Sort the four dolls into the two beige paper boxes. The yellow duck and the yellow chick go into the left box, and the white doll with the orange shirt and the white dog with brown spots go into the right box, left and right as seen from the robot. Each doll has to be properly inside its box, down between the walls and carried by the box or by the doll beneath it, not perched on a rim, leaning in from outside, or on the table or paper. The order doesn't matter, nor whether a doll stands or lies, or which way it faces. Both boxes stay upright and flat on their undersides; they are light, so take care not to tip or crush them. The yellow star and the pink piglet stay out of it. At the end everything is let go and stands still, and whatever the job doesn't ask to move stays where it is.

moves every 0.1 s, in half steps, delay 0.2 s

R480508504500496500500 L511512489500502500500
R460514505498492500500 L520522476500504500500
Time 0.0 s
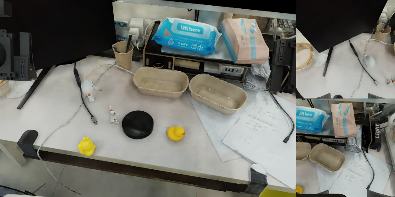C549 R575598349508567574599499490074 L420599360504567574600501493073

R435526510498486500500 L535542459498508500500
R422538509496482500500 L541558446494510501500
R424548509492482501500 L541566444492510501500
R428556506490482501500 L539566446494512501500
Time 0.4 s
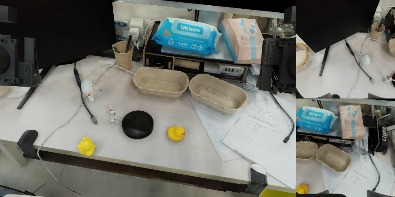C549 R566598350501565576600499499074 L426602355509566575599501487073

R431558510490480499500 L539566446494514501500
R429564510488478499500 L539564446496514500500
R451556508488486499500 L527546465496508500500
R452552506488484497500 L527548465496508500500
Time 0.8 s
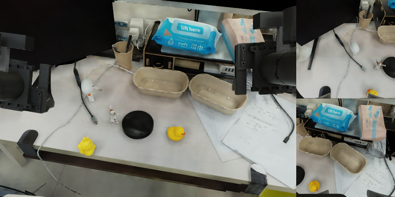C549 R555601351493565575600500510074 L433610347515567572598500479073

R446552507490480497500 L531552461496510500500
R432556506488474497500 L538566449494514503500
R448552505490478497500 L525552460494508503500
R446554503490476497500 L523550464494506503500
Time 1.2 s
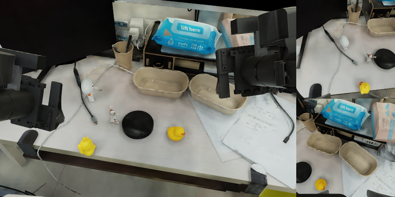C549 R544605353485567573598500520074 L440617339523568570595500468073

R440552505490472497500 L529552461496504502500
R434554506490470497500 L532560453496506502500
R420560505488464495500 L526558456494504503500
R416556507490462495500 L515548469
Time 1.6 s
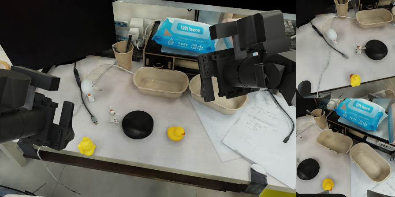C549 R536610355477569569595500532074 L447624332529569567592500460073

R426544508492466497500 L508536481498494502500
R423536511494464499500 L501526490498494502500
R421532513496462498500 L494520497498494502500
R425530513498466498500 L490516499498494502500
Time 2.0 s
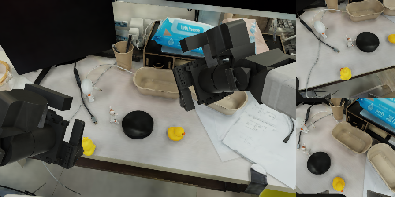C549 R524617355467573560588500548074 L450628327530570565591499458073

R418536509496464496500 L490518499498496502500
R418540509494464497500 L490518497496496504500
R422538509496466496500 L490520497496496504500
R420542507494466497500 L490518497496496504500
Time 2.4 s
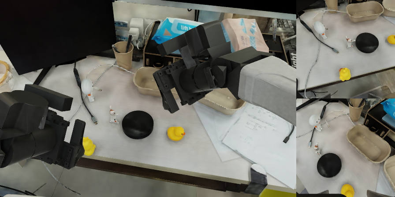C549 R512620357458573554579500562074 L450628328530569566591499459073

R420546505493466495500 L492514497
R418544507493468495500 L496508498
R422548503493470495500
R434546498493474495500
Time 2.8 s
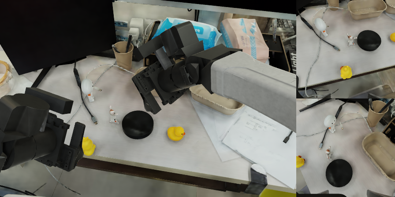C549 R499624360451574546568499573074 L449630327528570566592500460073

R446544497493478495500
R455540496493482495500
R464538497492486495500
R469536495492488495500
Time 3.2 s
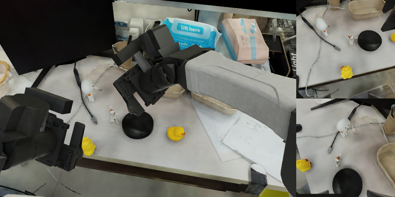C549 R489627361447574541560499580074 L449630327528570566592500461073

R477536492492490495500
R483538487491490493500
R483540487489492493500
R483540489489492493500
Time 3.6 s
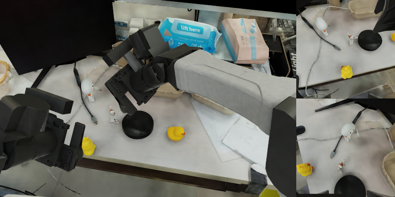C549 R485627362445574539557498582074 L449630327528570566592500461073

R483540487489492493500
R489540487489492493500
R495536484489494493500
R499534486489496493500
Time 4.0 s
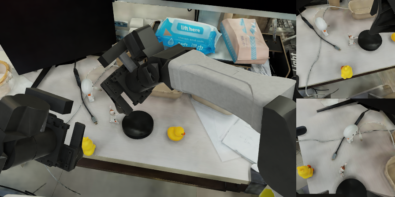C549 R482628363444574538555498583074 L449630327528570566592500461073

R501534486491496493500
R501534486491496493500
R501534486491496493500
R501532488491496493500
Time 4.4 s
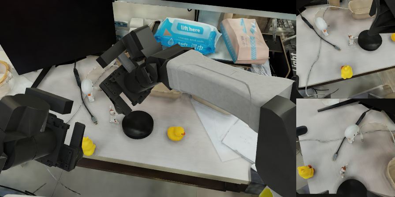C549 R482629363444574538555499584074 L449630327528570566592500461073

R501524490493498495500
R501510494
hold
R498492502
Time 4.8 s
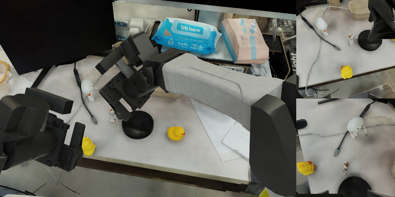C549 R482633361447578534553500585074 L449630327528570566592500461073

R498492502
R500492502
R500492502
R498492502
R498492502
R500494502
R500494502
R500494502
R490506505500500502495 L503512510
R483518510500498502495 L504524520
R465542517500498502495 L509544537
R452568524 L517554551
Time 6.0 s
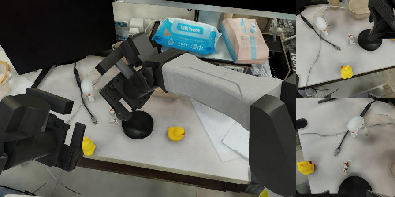C549 R481633361446577534553500585065 L449632328527571565592500461073

R452582522 L523544554506504495500
R456592522 L531538559509506493500
R458586526 L538534567513506491500
R466560529 L533522559515506491500
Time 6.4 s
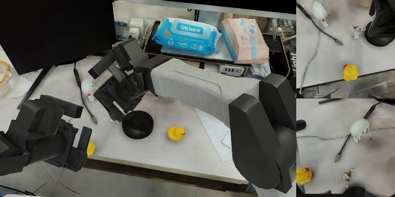C549 R475642363446578532551501586065 L449644333523575562593501463073

R472548527 L528514550513506491500
R476540522 L526504546513506491500
R480534522 L524498540513506493500
R485534517 L519500530510504495500
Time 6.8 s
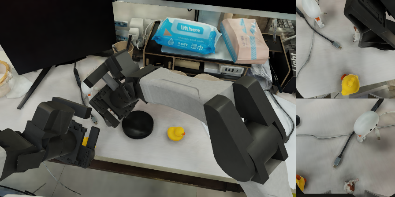C549 R470649366445577531550501586065 L452650339525574563593500463073

R495532508 L514494521510504495500
R499530506 L512492517508504495500
R499526506 L509492511506504497500
R499526506 L507494509504504498500
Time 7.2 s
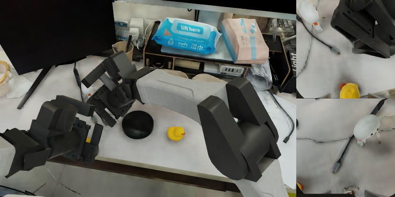C549 R468650367444577532550501586065 L454651341526572564593500462073

R501526506 L505494508
R501526506 L505494508
R502526504498504498495 L505494506504504500495
R502518502500502498495 L505496506502502500495
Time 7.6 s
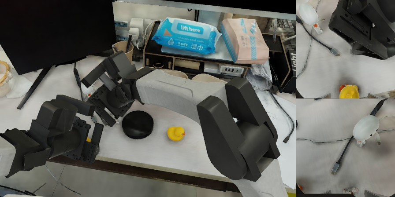C549 R468651368445577533551500586065 L454651342527571565592500462073

R500506500500500500492 L502496504502502500492
R500498500502500500492 L502498502500500500492
R500498498500500500492 L502496502500500498495
R502500498500500500492 L500496502500500498492
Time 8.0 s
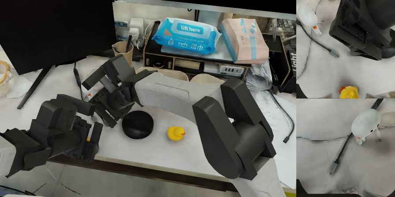C549 R468654368445577533552500585046 L454651342528571565592500461056

R502500496500500500492 L500496502500500500492
R502500498500500500492 L500496502502500500492
R504502496498500500492 L502496502502500500492
R504502496498500498492 L502496502500500500492
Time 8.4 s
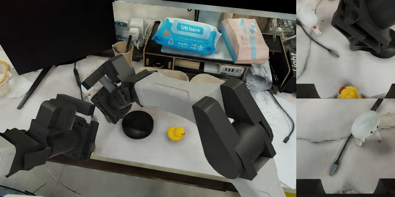C549 R468653369445577534552500585041 L454651342528571565592500461051

R504502496498500498492 L502496502500500500492
R504502496498500498492 L502498502500500500492
R504502496498500498492 L502498502500500500492
R504502496498500498493 L502498500500500500492
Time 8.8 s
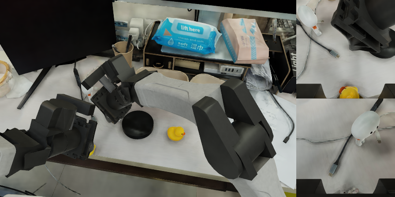C549 R468653369445577534552500585022 L454651342528571565592500461032

R504502496498500498492 L500498500500500500492
R504502496498500498493 L500500500500500500492
R504502498498500498494 L500500500500498500492
R504502498498500498495 L500500498500500500495
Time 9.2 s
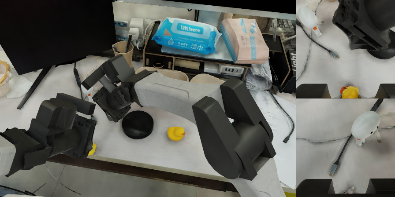C549 R468653368445577534552500585014 L454650342528570565592500461026

R504502498498500498495 L498500500500498500506
R504484498498500498506
R504466498
R520442502
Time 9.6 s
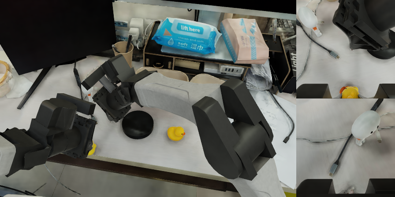C549 R468654368445577533552500585014 L454650342528570565592500461025

R533420511
R532404519507498505500
R547396534511498509500 L498486500
R562394545515498511500 L498472500
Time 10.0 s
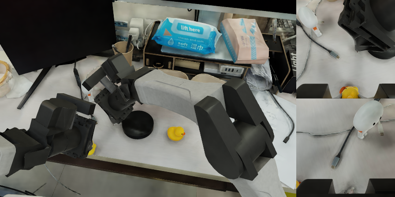C549 R472652365450582528553503585014 L454650343528570565592500461025

R570402546515498511500 L500460498
R578420541513496509500 L507442505
R579442533509494507500 L509432511
R579456527507492505500 L513428515
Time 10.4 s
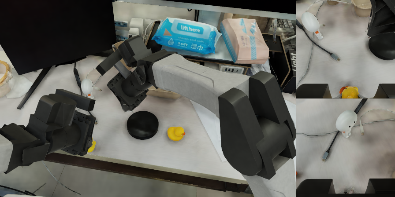C549 R483641372448579533555501584014 L455645344528569566592500461025

R579464525504492504500 L524442526
R577462525507492505500 L531462533492500503500
R577456525508492505500 L538482541490500505500
R552456520511492507500 L524502524489500507500
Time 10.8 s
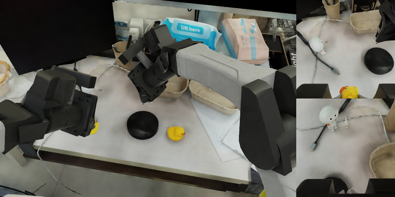C549 R497639376449580531555503584014 L460630351529566569592499461025

R550454522511492507500 L529500528490500505500
R554458523511490507500 L533496537492500505500
R567458526510492505500 L545488552
R556458525510494505500 L536494539
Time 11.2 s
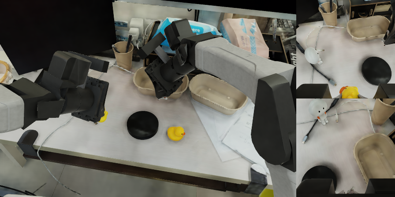C549 R507638378448580530554503584014 L466629358528569567592500461025

R559454529512494505500 L535496537
R557450531515492507500 L536500541
R564446539517492507500 L547498556
R549448538517494507500 L536504539
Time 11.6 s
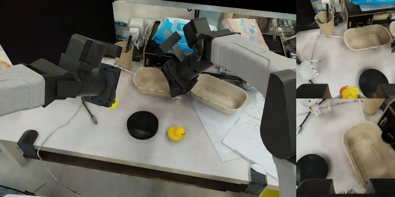C549 R519638380449581528554505584014 L473625367528569567592500461025

R556452539517494507500 L535506537
R557460537514492505500 L536508539494500503500
R568466538512492505500 L547506556
R553474535512494505500 L536510539
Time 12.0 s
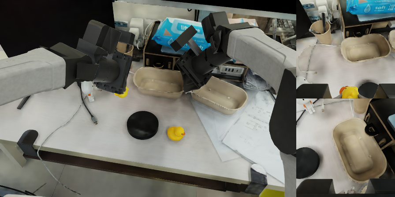C549 R529635383448580530554504584014 L480623376528569567592500461025

R555488533508494503500 L535512537494500505500
R553500529504492504500 L538516539492500505500
R559498533504492504500 L549514554494500505500
R549496530506494503500 L535520537494500505500
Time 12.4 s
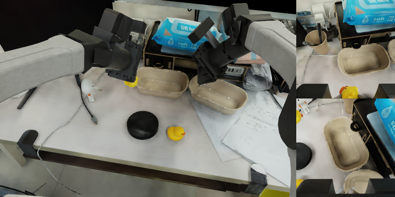C549 R539631387447579532554502584014 L487622385529568568592500461025

R540494525506494503500 L529526528492500505500
R526494520506494503500 L524530522490500505500
R516494521508492503500 L527526528492500505500
R514496521506494503500 L524528524492500505500
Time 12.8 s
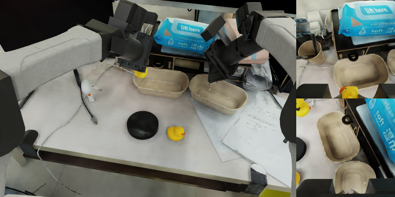C549 R547631389447579532554503584014 L493621393529567568592499461025

R518496523506496503500 L517530515490500505500
R516496525508496503500 L513530509490500505500
R512496521508498503500 L510532503490500505500
R506496520508496503500 L510536501492500505500
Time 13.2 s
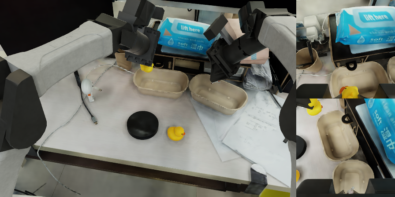C549 R548631389447579531553503585014 L497621399529567568592499461025

R504496520508496503500 L510538501492500505500
R504496520508496503500 L510540503492500505500
R504496522508498503500 L510538505492500505500
R504496520508498501500 L506532503494500505500
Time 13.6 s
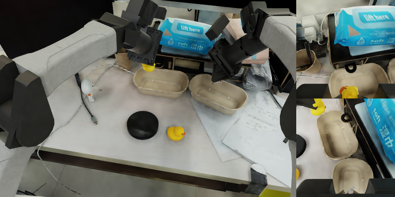C549 R549631389446579530552503585014 L499623400529568567592499461025

R503496516506500501500 L504528498494500505500
R501496512 L502526496494500505500
R499496510 L502524496494500503500
R499498506 L502524496494500503500
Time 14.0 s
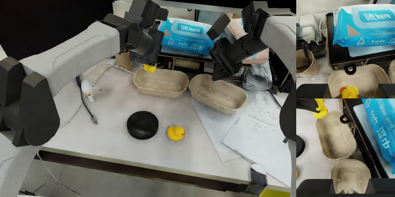C549 R549631391445578531552502586014 L499624401528568567592500461025

L502526496494500503500
L502524496494500503500
L502518496
L502508496
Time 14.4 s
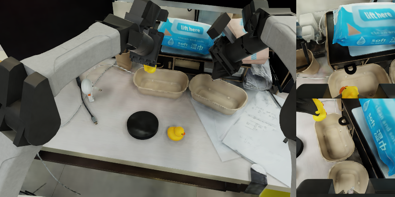C549 R549631392445577533552500586014 L499626401528570566592500462025

L502496498
L502492500
L502492502
L502492502
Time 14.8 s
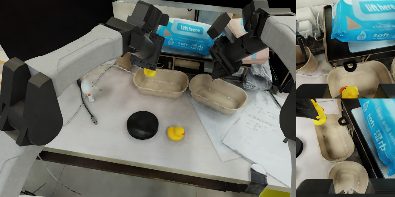C549 R549631392445577533552500586014 L499628400527571565592500462025

L502492502
L500494500
hold
hold
hold
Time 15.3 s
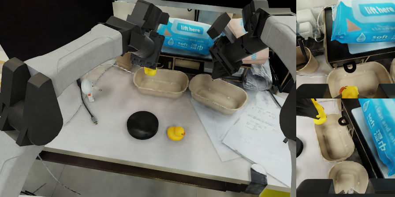C549 R549631392445577533552500586014 L500627400527570565592500462025

R496514500 L500510504500498500500
R492526503 L501522508500492500500
R485554507 L502544518500484500500
R479574514 L502564526500476500500
R479566516 L502568526500476502500
R476568520 L505580530500484502500
R478568522 L507580534504490500500
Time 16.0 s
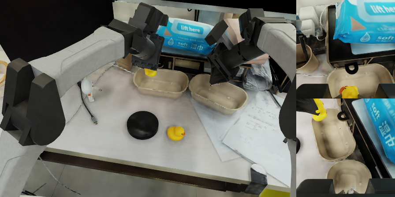C549 R548638392445577532552502585014 L500631402523571567595499468025

R486554519 L507556534506494497500
R489548517 L507550530506496497500
R491540515 L504548526
R493532513 L502544522
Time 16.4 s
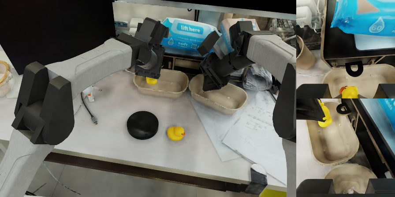C549 R545648394444577532552502586014 L501642404520572567596500472025

R495528508 L500540518
R496524504 L497532514
R498520500 L495526510
R498516500 L495522510
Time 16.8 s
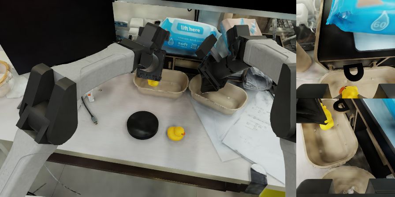C549 R544650396444576533552501585014 L502645406520571568596499472025

R498516498 L495522508
R498516498 L493524509
R498516498 L493524509
R498514496 L493522507
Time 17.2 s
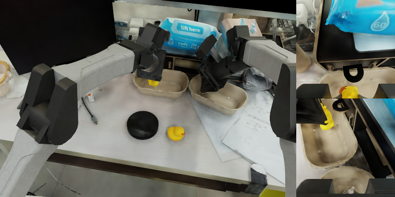C549 R544650396444576534552500585014 L502645406521570568596499472025

R498510496 L492520503
R500506498500500498517 L492512503500498502522
R502502500500500500517 L496502502500498500522
R502502498500500500512 L500494502502500500513
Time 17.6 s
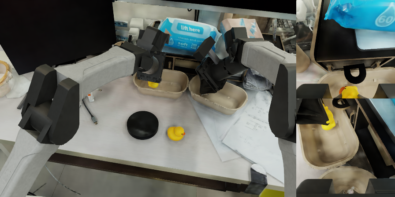C549 R544652396445577533552501585016 L502648407520571568596500472029

L502492502
L502492502
R500496502 L502494500
R500494502 L502494500
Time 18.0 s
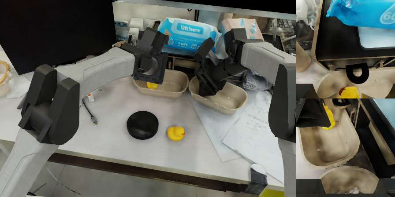C549 R544653395445577533552501585030 L501649407519570568596500473047

R506476499 L499476492
R510456497 L497456486
R519418488 L483422469498498500500
R525378486502502500500 L468386451
R524362476506504501500 L451374440498496500500
R519360462510506501500 L440372439500496498500
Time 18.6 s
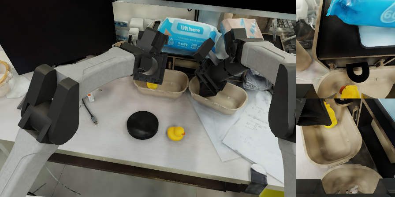C549 R544651393446579529552504585030 L500647405518572567596501473047

R511370447508506501500 L433390442500494498500
R506408455504504500500 L446432457496494498500
R495446444502506500500 L440458455492494501500
R488476429498508500500 L435468449490494503500
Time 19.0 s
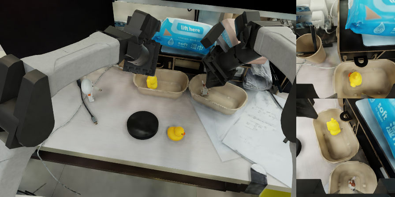C549 R546633389446577535554500584030 L492630398517571568597500475047

R480484411498510500500 L424464436488494503500
R482464449506508501500 L445454451494496499500
R475454464516508501540 L446440453498496496527
R473456466518510500540 L443442449496496496527
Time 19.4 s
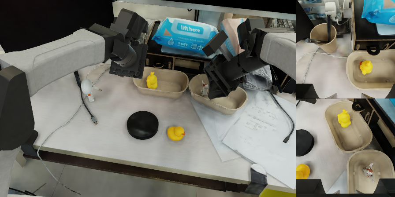C549 R545636374448580529557507582030 L481630392512575565598502479047

R471470444514512501531 L432450438492496497515
R476470460512508501510 L445458451492498497500
R475472466512510503500 L443462449492496497500
R475476464514510503500 L441466443492496499500
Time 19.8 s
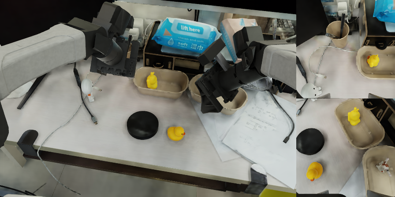C549 R540636365449580533560505580074 L472623386510576564598502482074

R471482444512512501500 L430468430488496499500
R474476458510508501500 L445468443490498499500
R475472468512508503500 L443464445492498497500
R477474472514510503500 L441468441492498499500
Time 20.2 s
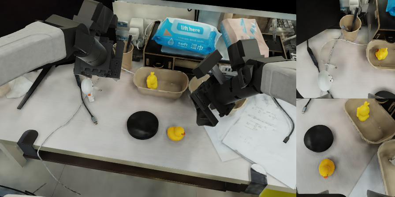C549 R536638355451580534562505578074 L462620381507578562599502487074

R476484452510510503500 L429474428488498499500
R479482464508508503500 L445476441490500501500
R480476478510506503500 L445474443490502499500
R487474489512506503500 L442478439490502499500
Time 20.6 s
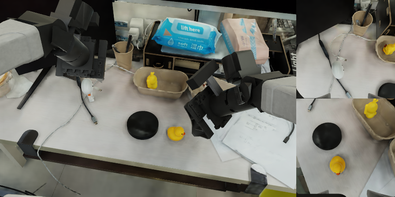C549 R533638348452580537564503576074 L454617376505580560600501490074

R489478485510506503500 L429480428488502501500
R489478487508504503500 L442482439490502501500
R492476497508502503500 L444478439492502501500
R496476502508502501500 L444482439492504499500
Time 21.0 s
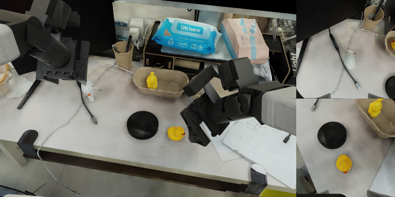C549 R531638345453579539566503575074 L444615370503581558600500494074

R498476504508502501500 L432486430488502499500
R498478502506502501500 L447486440490504501500
R496476502506500503500 L453486442492504501500
R496480502506500503500 L459490443492506499500
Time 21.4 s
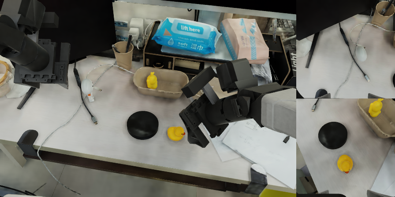C549 R531638344453579540567502574074 L431612363500583556600501498074

R498486502 L459494441490506499500
R498494500 L459492445492506499500
L470490452494508499500
L486494459494508499500
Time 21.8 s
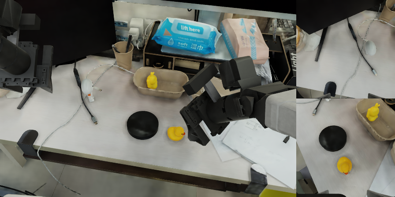C549 R531635345453577543567500574074 L424611359499584554600501500074

L491494463494508499500
L493496464496508498500
L489496465496506498500
L487494465496506498500
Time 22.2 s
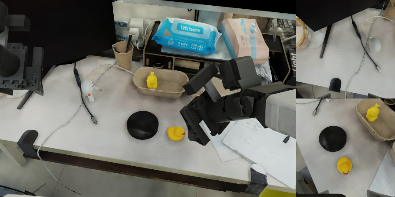C549 R531635345453577543567500574074 L421611356500585553600501499074

L489492467496506498500
L489494467496506498500
L493494468496506498500
L497496470498506498500
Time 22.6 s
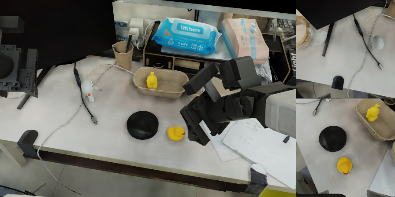C549 R531635345453577542567500574074 L418611354500585553600501499074

L504496474498506498500
L506496475498506498500
L506494479
L506494479
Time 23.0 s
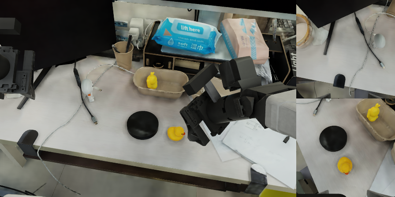C549 R530635345452577542567501574074 L417611353500585552600501499074

L504494482
L503498488
L501502494
L500504498
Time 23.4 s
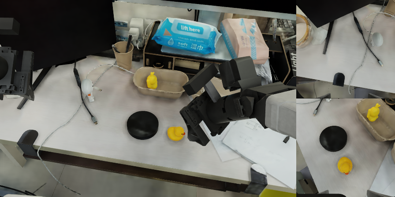C549 R530635345452577542567501574074 L418609351501585552600501497074

hold
hold
hold
hold
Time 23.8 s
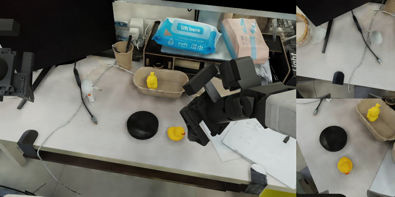C549 R530635345452577542567501574074 L418610350502586552600500496074

R493512507
R483522512
R468544521
R458568528
R464568527
R469570535500506496500
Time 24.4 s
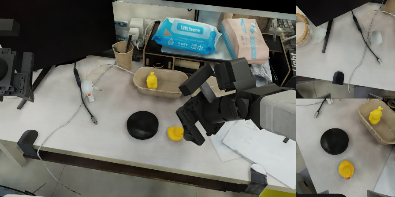C549 R526639346450576542565501576074 L418610350502586552600500496074

R468566545504506498500
R477548540504506498500
R483540534504506498500
R487526531506506497500
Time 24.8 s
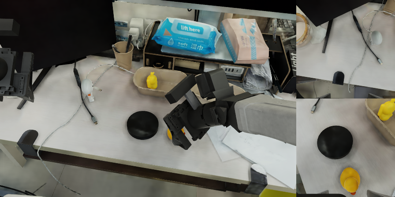C549 R521649349451578540565502576074 L418610350502586552600500496074

R489520531506504499500
R490520525
R496514520
R498506518
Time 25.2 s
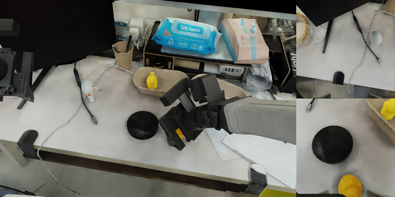C549 R518654352451577541566502575074 L418610350502586552600500496074

R497504516
R499504514
R499504514
R499504512
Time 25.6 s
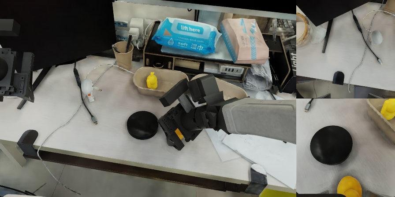C549 R518654352451577541566502575074 L418610351502586551600500496074

R499502512500502498460
R499498510502502498460
R501498506502502498460
R500500502500500498461
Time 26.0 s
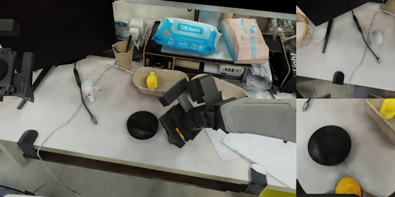C549 R518655354452577542567501575039 L418610351502586551600500496074

R502500500500500500467
R500500500500500500467
R502500498500500500467
R502482498
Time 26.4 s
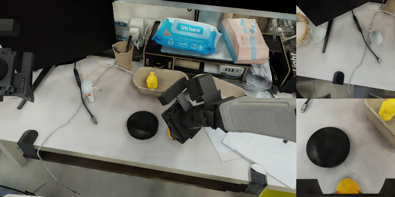C549 R518655354453577543567500574034 L418610351502586551600500496074

R502462498
R500424504500508500490
R501388512500516502490
R499380532502530502490
R500392546502540502490
R504430550498548500490
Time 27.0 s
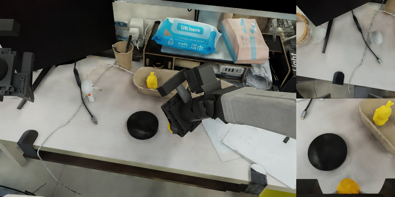C549 R517643358455577546571500570034 L418610351502586552600500496074

R508464547490552499490
R512496547486554497490
R512510549484556497490
R512512549486556497490
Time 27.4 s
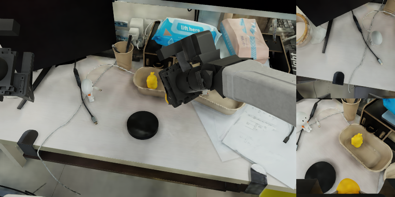C549 R515630371465573558585500552034 L418610351502586552600500496074

R509502553490556499490
R507498560494556499490
R507500558494554499490
R511506535492542499490
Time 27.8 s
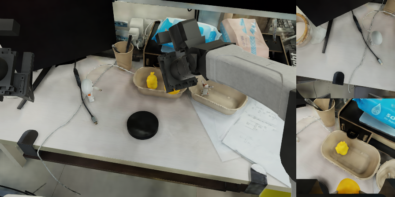C549 R515630382481575563596501528034 L418610351502586552600500496074

R512512527492534499490
R514514519490530497490
R510512525492526497490
R508512521492522497490
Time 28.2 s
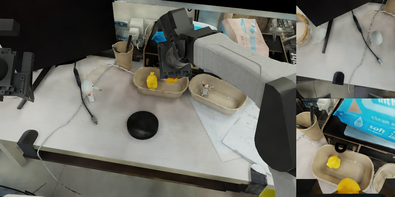C549 R515629389492575566599501511034 L418610351502586552600500496074

R511514509492518497490
R510514505492514497490
R510514503492510497490
R509512507494510497490
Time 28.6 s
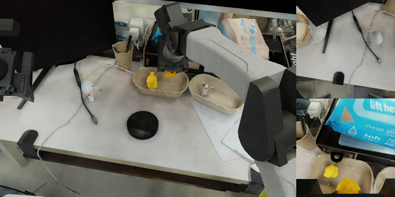C549 R514629395499575566600502500034 L418610351502586552600500496074

R509514507494508499490
R509514507494508499490
R508514503492506497490
R506512497494504497490
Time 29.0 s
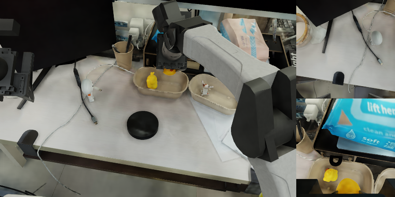C549 R514629397501575566600502497034 L418610351502586552600500496074

R507514493494504497490
R509514489494502497490
R509514491494502497490
R509512491494502499490
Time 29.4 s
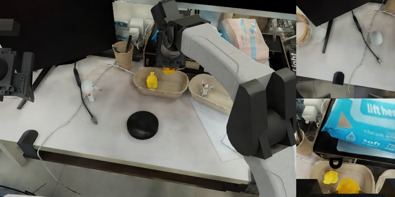C549 R514629398502575566600502495034 L418610351502586552600500496074

R507512491494502499490
R505510493
R504508498
R502506500
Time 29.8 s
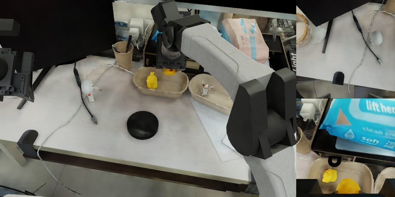C549 R514629397503577564600501495034 L418610351502586552600500496073

R502506500
hold
hold
hold
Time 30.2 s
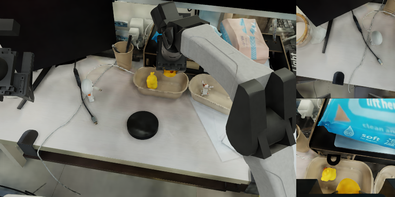C549 R515630397503577563600500495034 L418610351502586552600500496073

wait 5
R501512506
R501524510
R504552520
R504574526
R504572526
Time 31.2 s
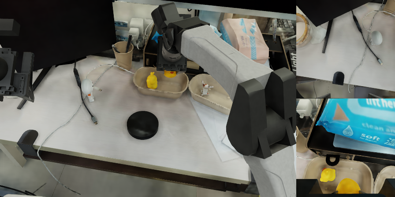C549 R515633398504577563600500494034 L418610351502586552600500496073

R500582528
R495580531
R490564529504496502490
R490554523504496502490
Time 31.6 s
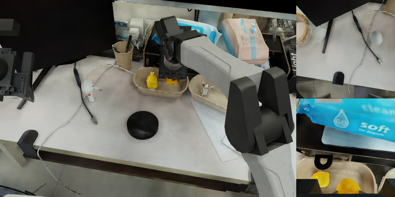C549 R517645401505578562600500492034 L418610351502586552600500496073

R491536517
R491522515504496502490
R493512511
R495510507
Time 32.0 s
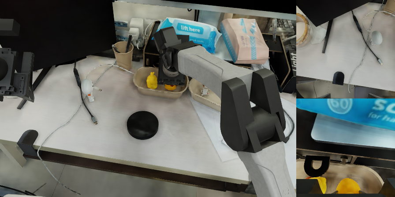C549 R517651403505578563600500492034 L418610351502586552600500496073

R496510504
R496512502
R496512500
R496512500
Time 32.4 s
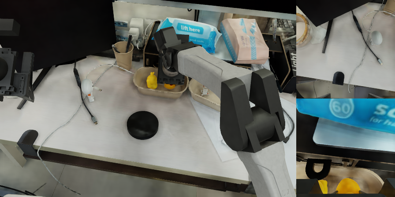C549 R516651404505577564600501492034 L418610351502586552600500496073

R496510500
R498508500
R498504500500498500523
R498500500500498500523
R498498500500498500523
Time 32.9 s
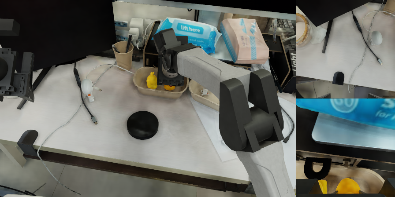C549 R516653404504577564600500493034 L418610351502586552600500496073

hold
hold
hold
hold
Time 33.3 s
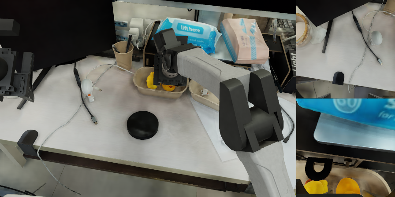C549 R516653404503577564600500494057 L418610351502586552600500496073

hold
R501480494
R501462488
R490424473504498500500
R479386462508494499500
R445364451518484500500
R447372465520486502500
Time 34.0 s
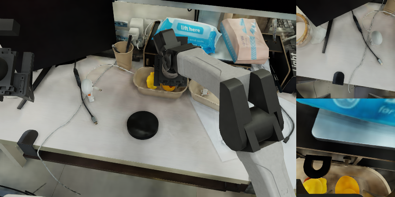C549 R517652402504579562600499494057 L418610351502586552600500496073

R422380463526480504500
R419406469528478504500
R421426465528478502500
R425430472528480502500
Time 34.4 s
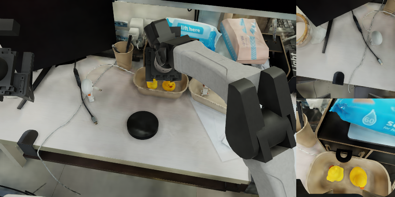C549 R506639395496573568600501505057 L418610351502586552600500496073

R420424481533478505517
R418414483537478509517
R427412486537480511510
R421412487537480513500
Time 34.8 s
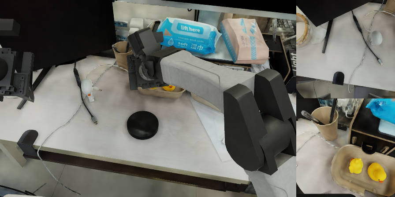C549 R494638389488569572598499518076 L418610351502586552600500496073

R414412485537478515500
R420418485535480513500
R416420481533478513500
R412420480533478515500
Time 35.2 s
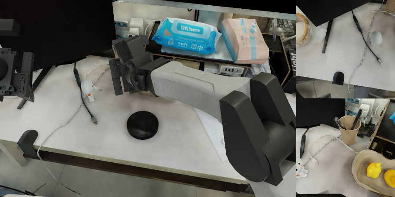C549 R482635386477560577595499530074 L418610351502586552600500496073

R416420479532480517500
R418424477529482515500
R426428478525484516500
R434432482521486514500
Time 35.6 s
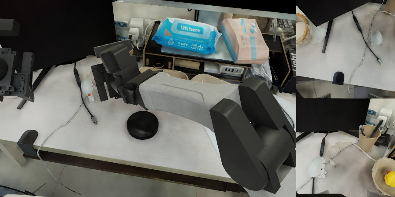C549 R470633382466551579592499540074 L418610351502586552600500496073

R446442485517488513500
R457452486515492511500
R467458491513494509500
R469462491511496507500
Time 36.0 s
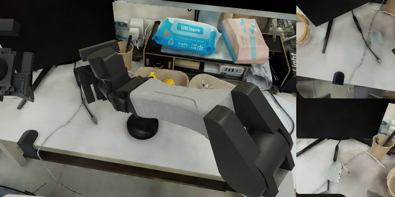C549 R462629380459543580589499546074 L418610351502586552600500496073

R473468490508496505500
R473472490507496505500
R471472490507496505500
R469472491507496505500
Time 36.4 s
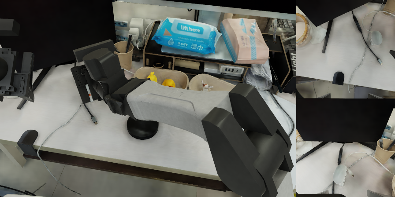C549 R460627379457541580588499547074 L418610351502586552600500496073

R467472493508496505500
R471472494507498505500
R476472498507498505500
R482472502507500505500
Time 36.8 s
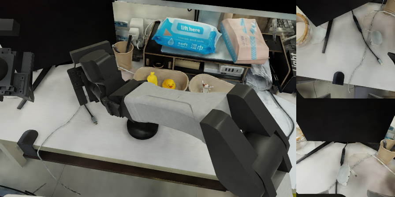C549 R457627377455541580587499549074 L418610351502586552600500496073

R484472501507500505500
R486474501507500505500
R486474501507500505500
R486476501505500506500
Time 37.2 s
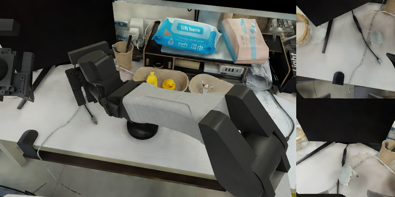C549 R457627377455540580587499549074 L418610351502586552600500496073

R490482501
R496490500
hold
R504506500
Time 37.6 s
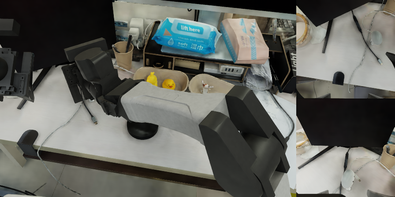C549 R454623377453536581587501550074 L418610351502586552600500496073

R504506500
R504506500
R504506500
R502506500
R502506500
R502506498
R502506498
R502504498
R497516510
R490528521
R479546540
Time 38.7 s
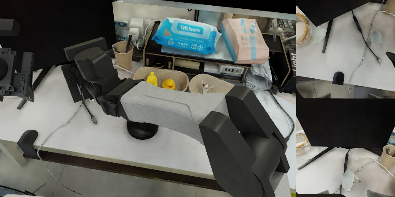C549 R454623378454537581587500550074 L418610351502586552600500496073

R472552553
R475546558
R477542562
R474536565
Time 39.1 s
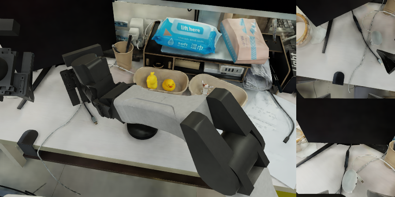C549 R450634383455539580587500549074 L418610351502586552600500496073

R475526554
R479524540
R485524529
R488514523
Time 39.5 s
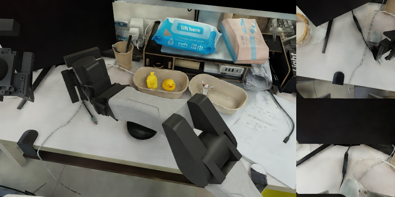C549 R446641392455537581588501548074 L418610351502586552600500496073

R494510519
R501504512
R503500510
R505496508
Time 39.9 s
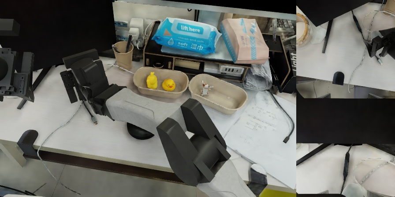C549 R444644395455537581588501548074 L418610351502586552600500496073

R505496508
R505498508
R505498508
R505498508502498498460
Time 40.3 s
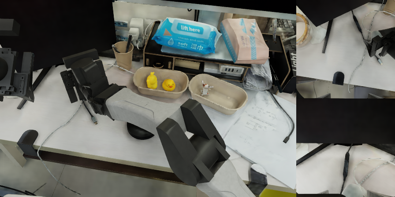C549 R444644395455537581587501549074 L418610351502586552600500496073

R502498504502500498460
R500502500502500498460
R496500498500500500461
R496502496500500500467
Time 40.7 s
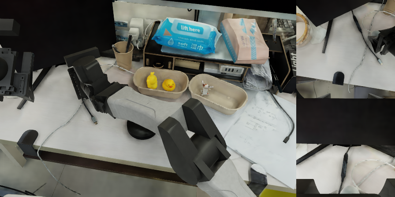C549 R445644396454537581587500549037 L418610351502586552600500496073

R496502496500500500468
R498502496500500500468
R498502496
R498484496
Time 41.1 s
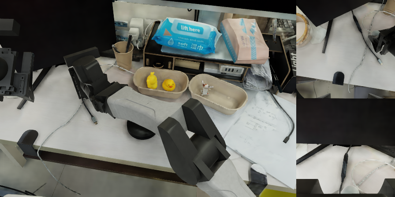C549 R445644396454537581587500549033 L418610351502586552600500496073

R500466498
R514430497500502500490
R526394496500504502490
R549386492502508504490
R571376490505512506490
R588376494509516509490
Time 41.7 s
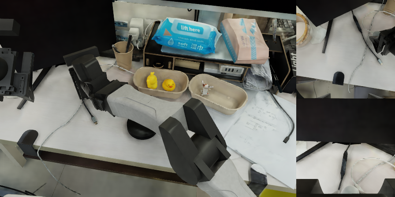C549 R446643395456541580587499549033 L418610351502586552600500496073

R597386504511520511490
R599404507513522513490
R595418504513522513490
R594426500511524511490
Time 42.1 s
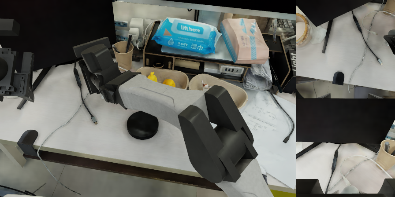C549 R461634392462543581590497544033 L418610351502586552600500496073

R592422500513524513490
R590416500515524515490
R595414502515526515490
R597416504517528515490
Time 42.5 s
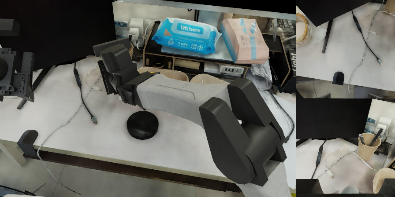C549 R475634390470545584593496536033 L418610351502586552600500496073

R595420502517528515490
R596428498515528513490
R598434497515528513490
R596436496515526513490
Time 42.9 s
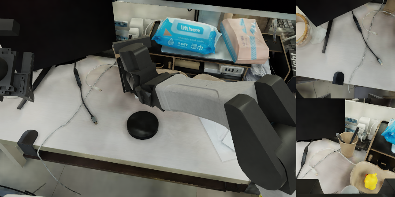C549 R489630389480544587597496525033 L418610351502586552600500496073

R598438495515528513490
R600438495515528511490
R596438496515528511490
R598440493515526511490
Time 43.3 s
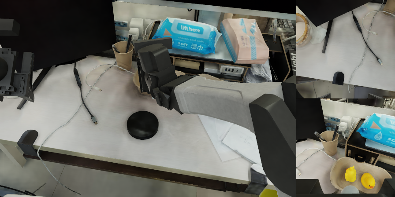C549 R504629387490544589599496514033 L418610351502586552600500496073

R598444491515526511490
R598448491515526511490
R598450491515526509490
R597452489515526509490
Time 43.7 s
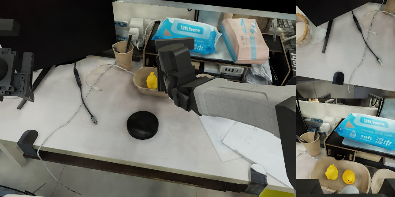C549 R518628386500543590600496502033 L418610351502586552600500496073

R597452489515524509490
R597452487515522509490
R599452489515522507490
R595454488515520507490
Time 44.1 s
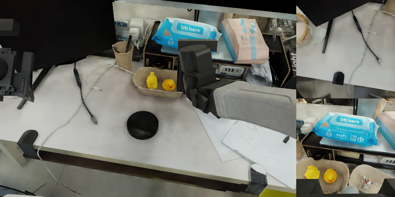C549 R531627384508543590600496493033 L418610351502586552600500496073

R587458488515518507490
R573460488515514507490
R559462489515510507490
R545462492514506505490
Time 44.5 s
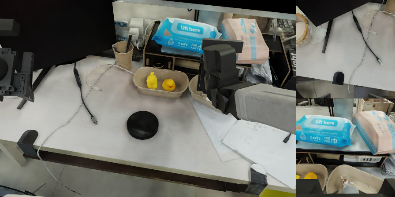C549 R548626382519542589598496481033 L418610351502586552600500496073

R538460493514504505490
R524460496514502505490
R522460494514500505490
R520462494514500503490
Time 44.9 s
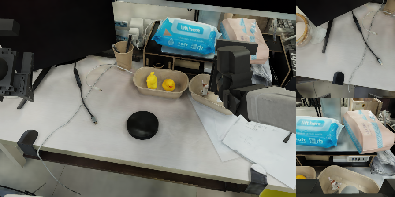C549 R554626382522542588597497477033 L418610351502586552600500496073

R522462494512502503490
R524462494512502503490
R524462494512502503490
R526462494512502503490
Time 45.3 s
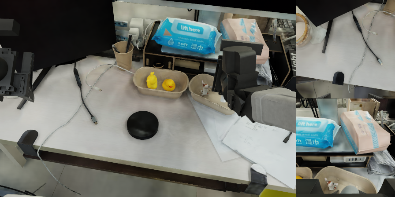C549 R556626381522542588597497477033 L418610351502586552600500496073

R519464492512502503490
R511466493512500503490
R505466493512500503490
R506466495512500503490
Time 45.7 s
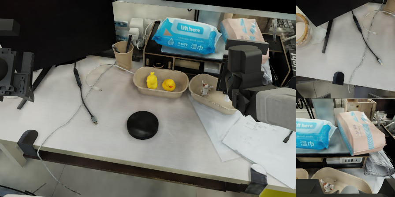C549 R559626381523542588597498476033 L418610351502586552600500496073

R506464495512500503490
R506464495512500503490
R506466497512500501490
R504476502510500501490
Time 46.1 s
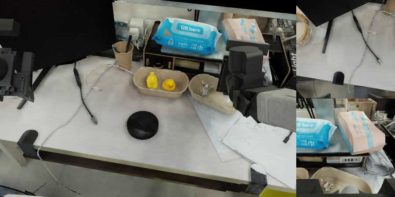C549 R559625380522541589597499477032 L418610351502586552600500496073

R502492502
R500506500
R500508498
R500506498
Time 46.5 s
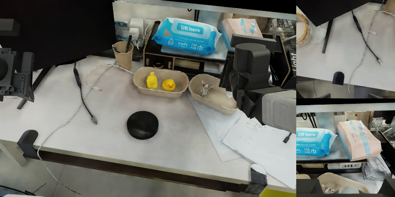C549 R559621381522536591597501477032 L418610351502586552600500496073

R500506498
R500506498
R500506498
R500504500
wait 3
R503516506
R503528512
R506554524
R509580533
R509578531
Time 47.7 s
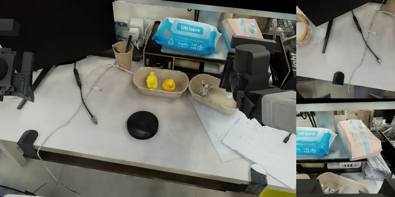C549 R560623382522536591597501476032 L418610351502586552600500496073

R507574532
R505562536
R503546538508500501490
R503542532506500501490
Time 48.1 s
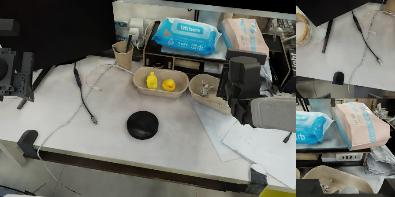C549 R561637386522540589597499476032 L418610351502586552600500496073

R502524524506500501490
R500508520508500501490
R499508514
R501508510
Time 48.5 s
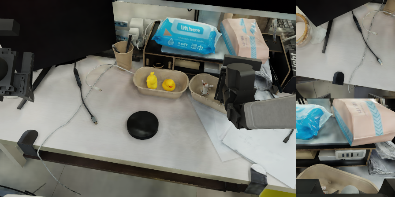C549 R562642389522538590597500476032 L418610351502586552600500496073

R501508508
R501508506
R501508506
R501508506
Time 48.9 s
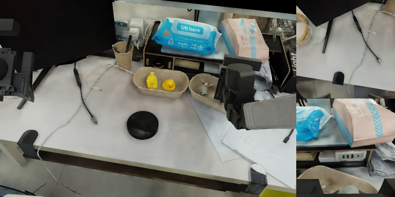C549 R562642389522537590597500476032 L418610351502586552600500496073

R500508502
R500508502
R500508500496500500532
R500508500496500500532
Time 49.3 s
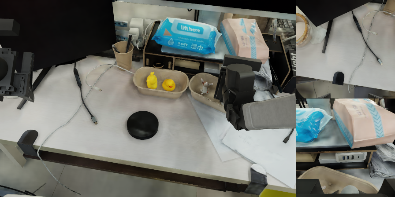C549 R562642390522536591597501476032 L418610351502586552600500496073

R500508496496500500530
R500502498498500500510
R500492500
R498490502
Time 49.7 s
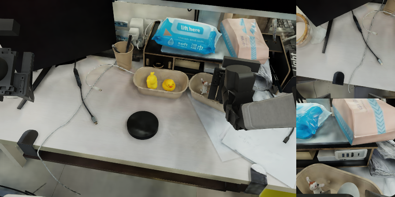C549 R562644390522538590597500476063 L418610351502586552600500496073

R498490502
R500490502
R498474496
R497460490
R492428477500498500500
R487396467498496502500
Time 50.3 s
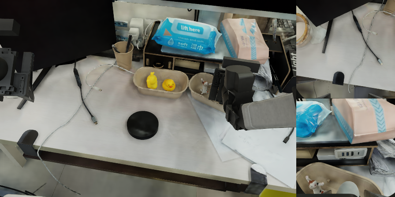C549 R562644389522539589597499476063 L418610351502586552600500496073

R484380459490488505500
R482384455480482506500
R479406448468478507500
R482434435458474504500
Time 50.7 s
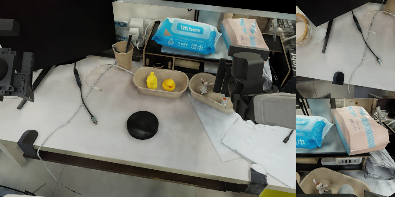C549 R561626385519540590598501479063 L418610351502586552600500496073

R487460425452476502500
R489472417452476500500
R487486421460482500511
R490492429470486499511
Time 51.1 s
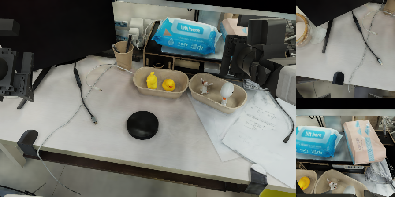C549 R559611380508553585599502489063 L418610351502586552600500496073

R493502446480490498507
R495502464488494499500
R496498480496496498500
R497490490
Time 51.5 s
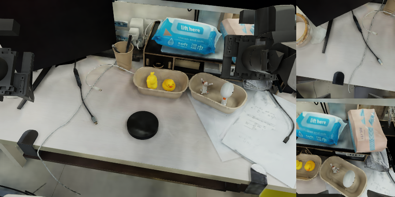C549 R558611372504563577600501494074 L418610351502586552600500496073

R497486494
R497486494
R498486496
R498492496
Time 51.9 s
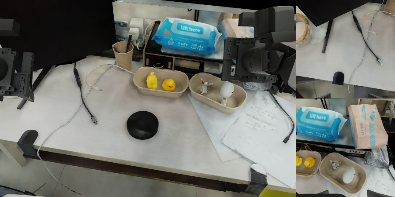C549 R558611371504564577600500495074 L418610351502586552600500496073

hold
R498504500
R498506500
R500506500
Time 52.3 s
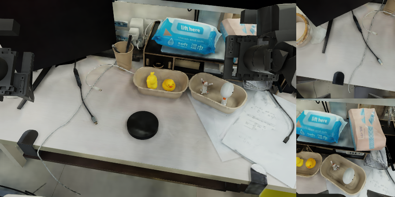C549 R558610371504562578600500495074 L418610351502586552600500496073

R500506500
R500506500
R500506500
R500506500
R500506500
R500506500
R500506500
R500506500
R500504500
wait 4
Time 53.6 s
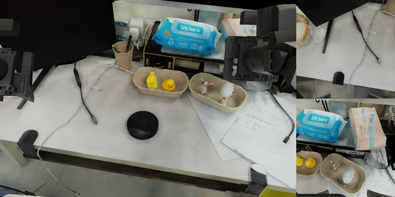C549 R558610371504563578600500495074 L418610351502586552600500496073

hold
hold
hold
hold
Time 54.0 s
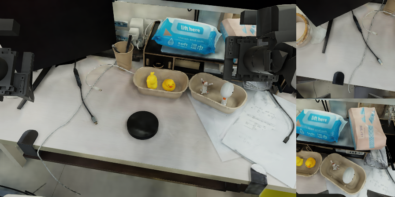C549 R558610371504563578600500495074 L418610351502586552600500496073

done
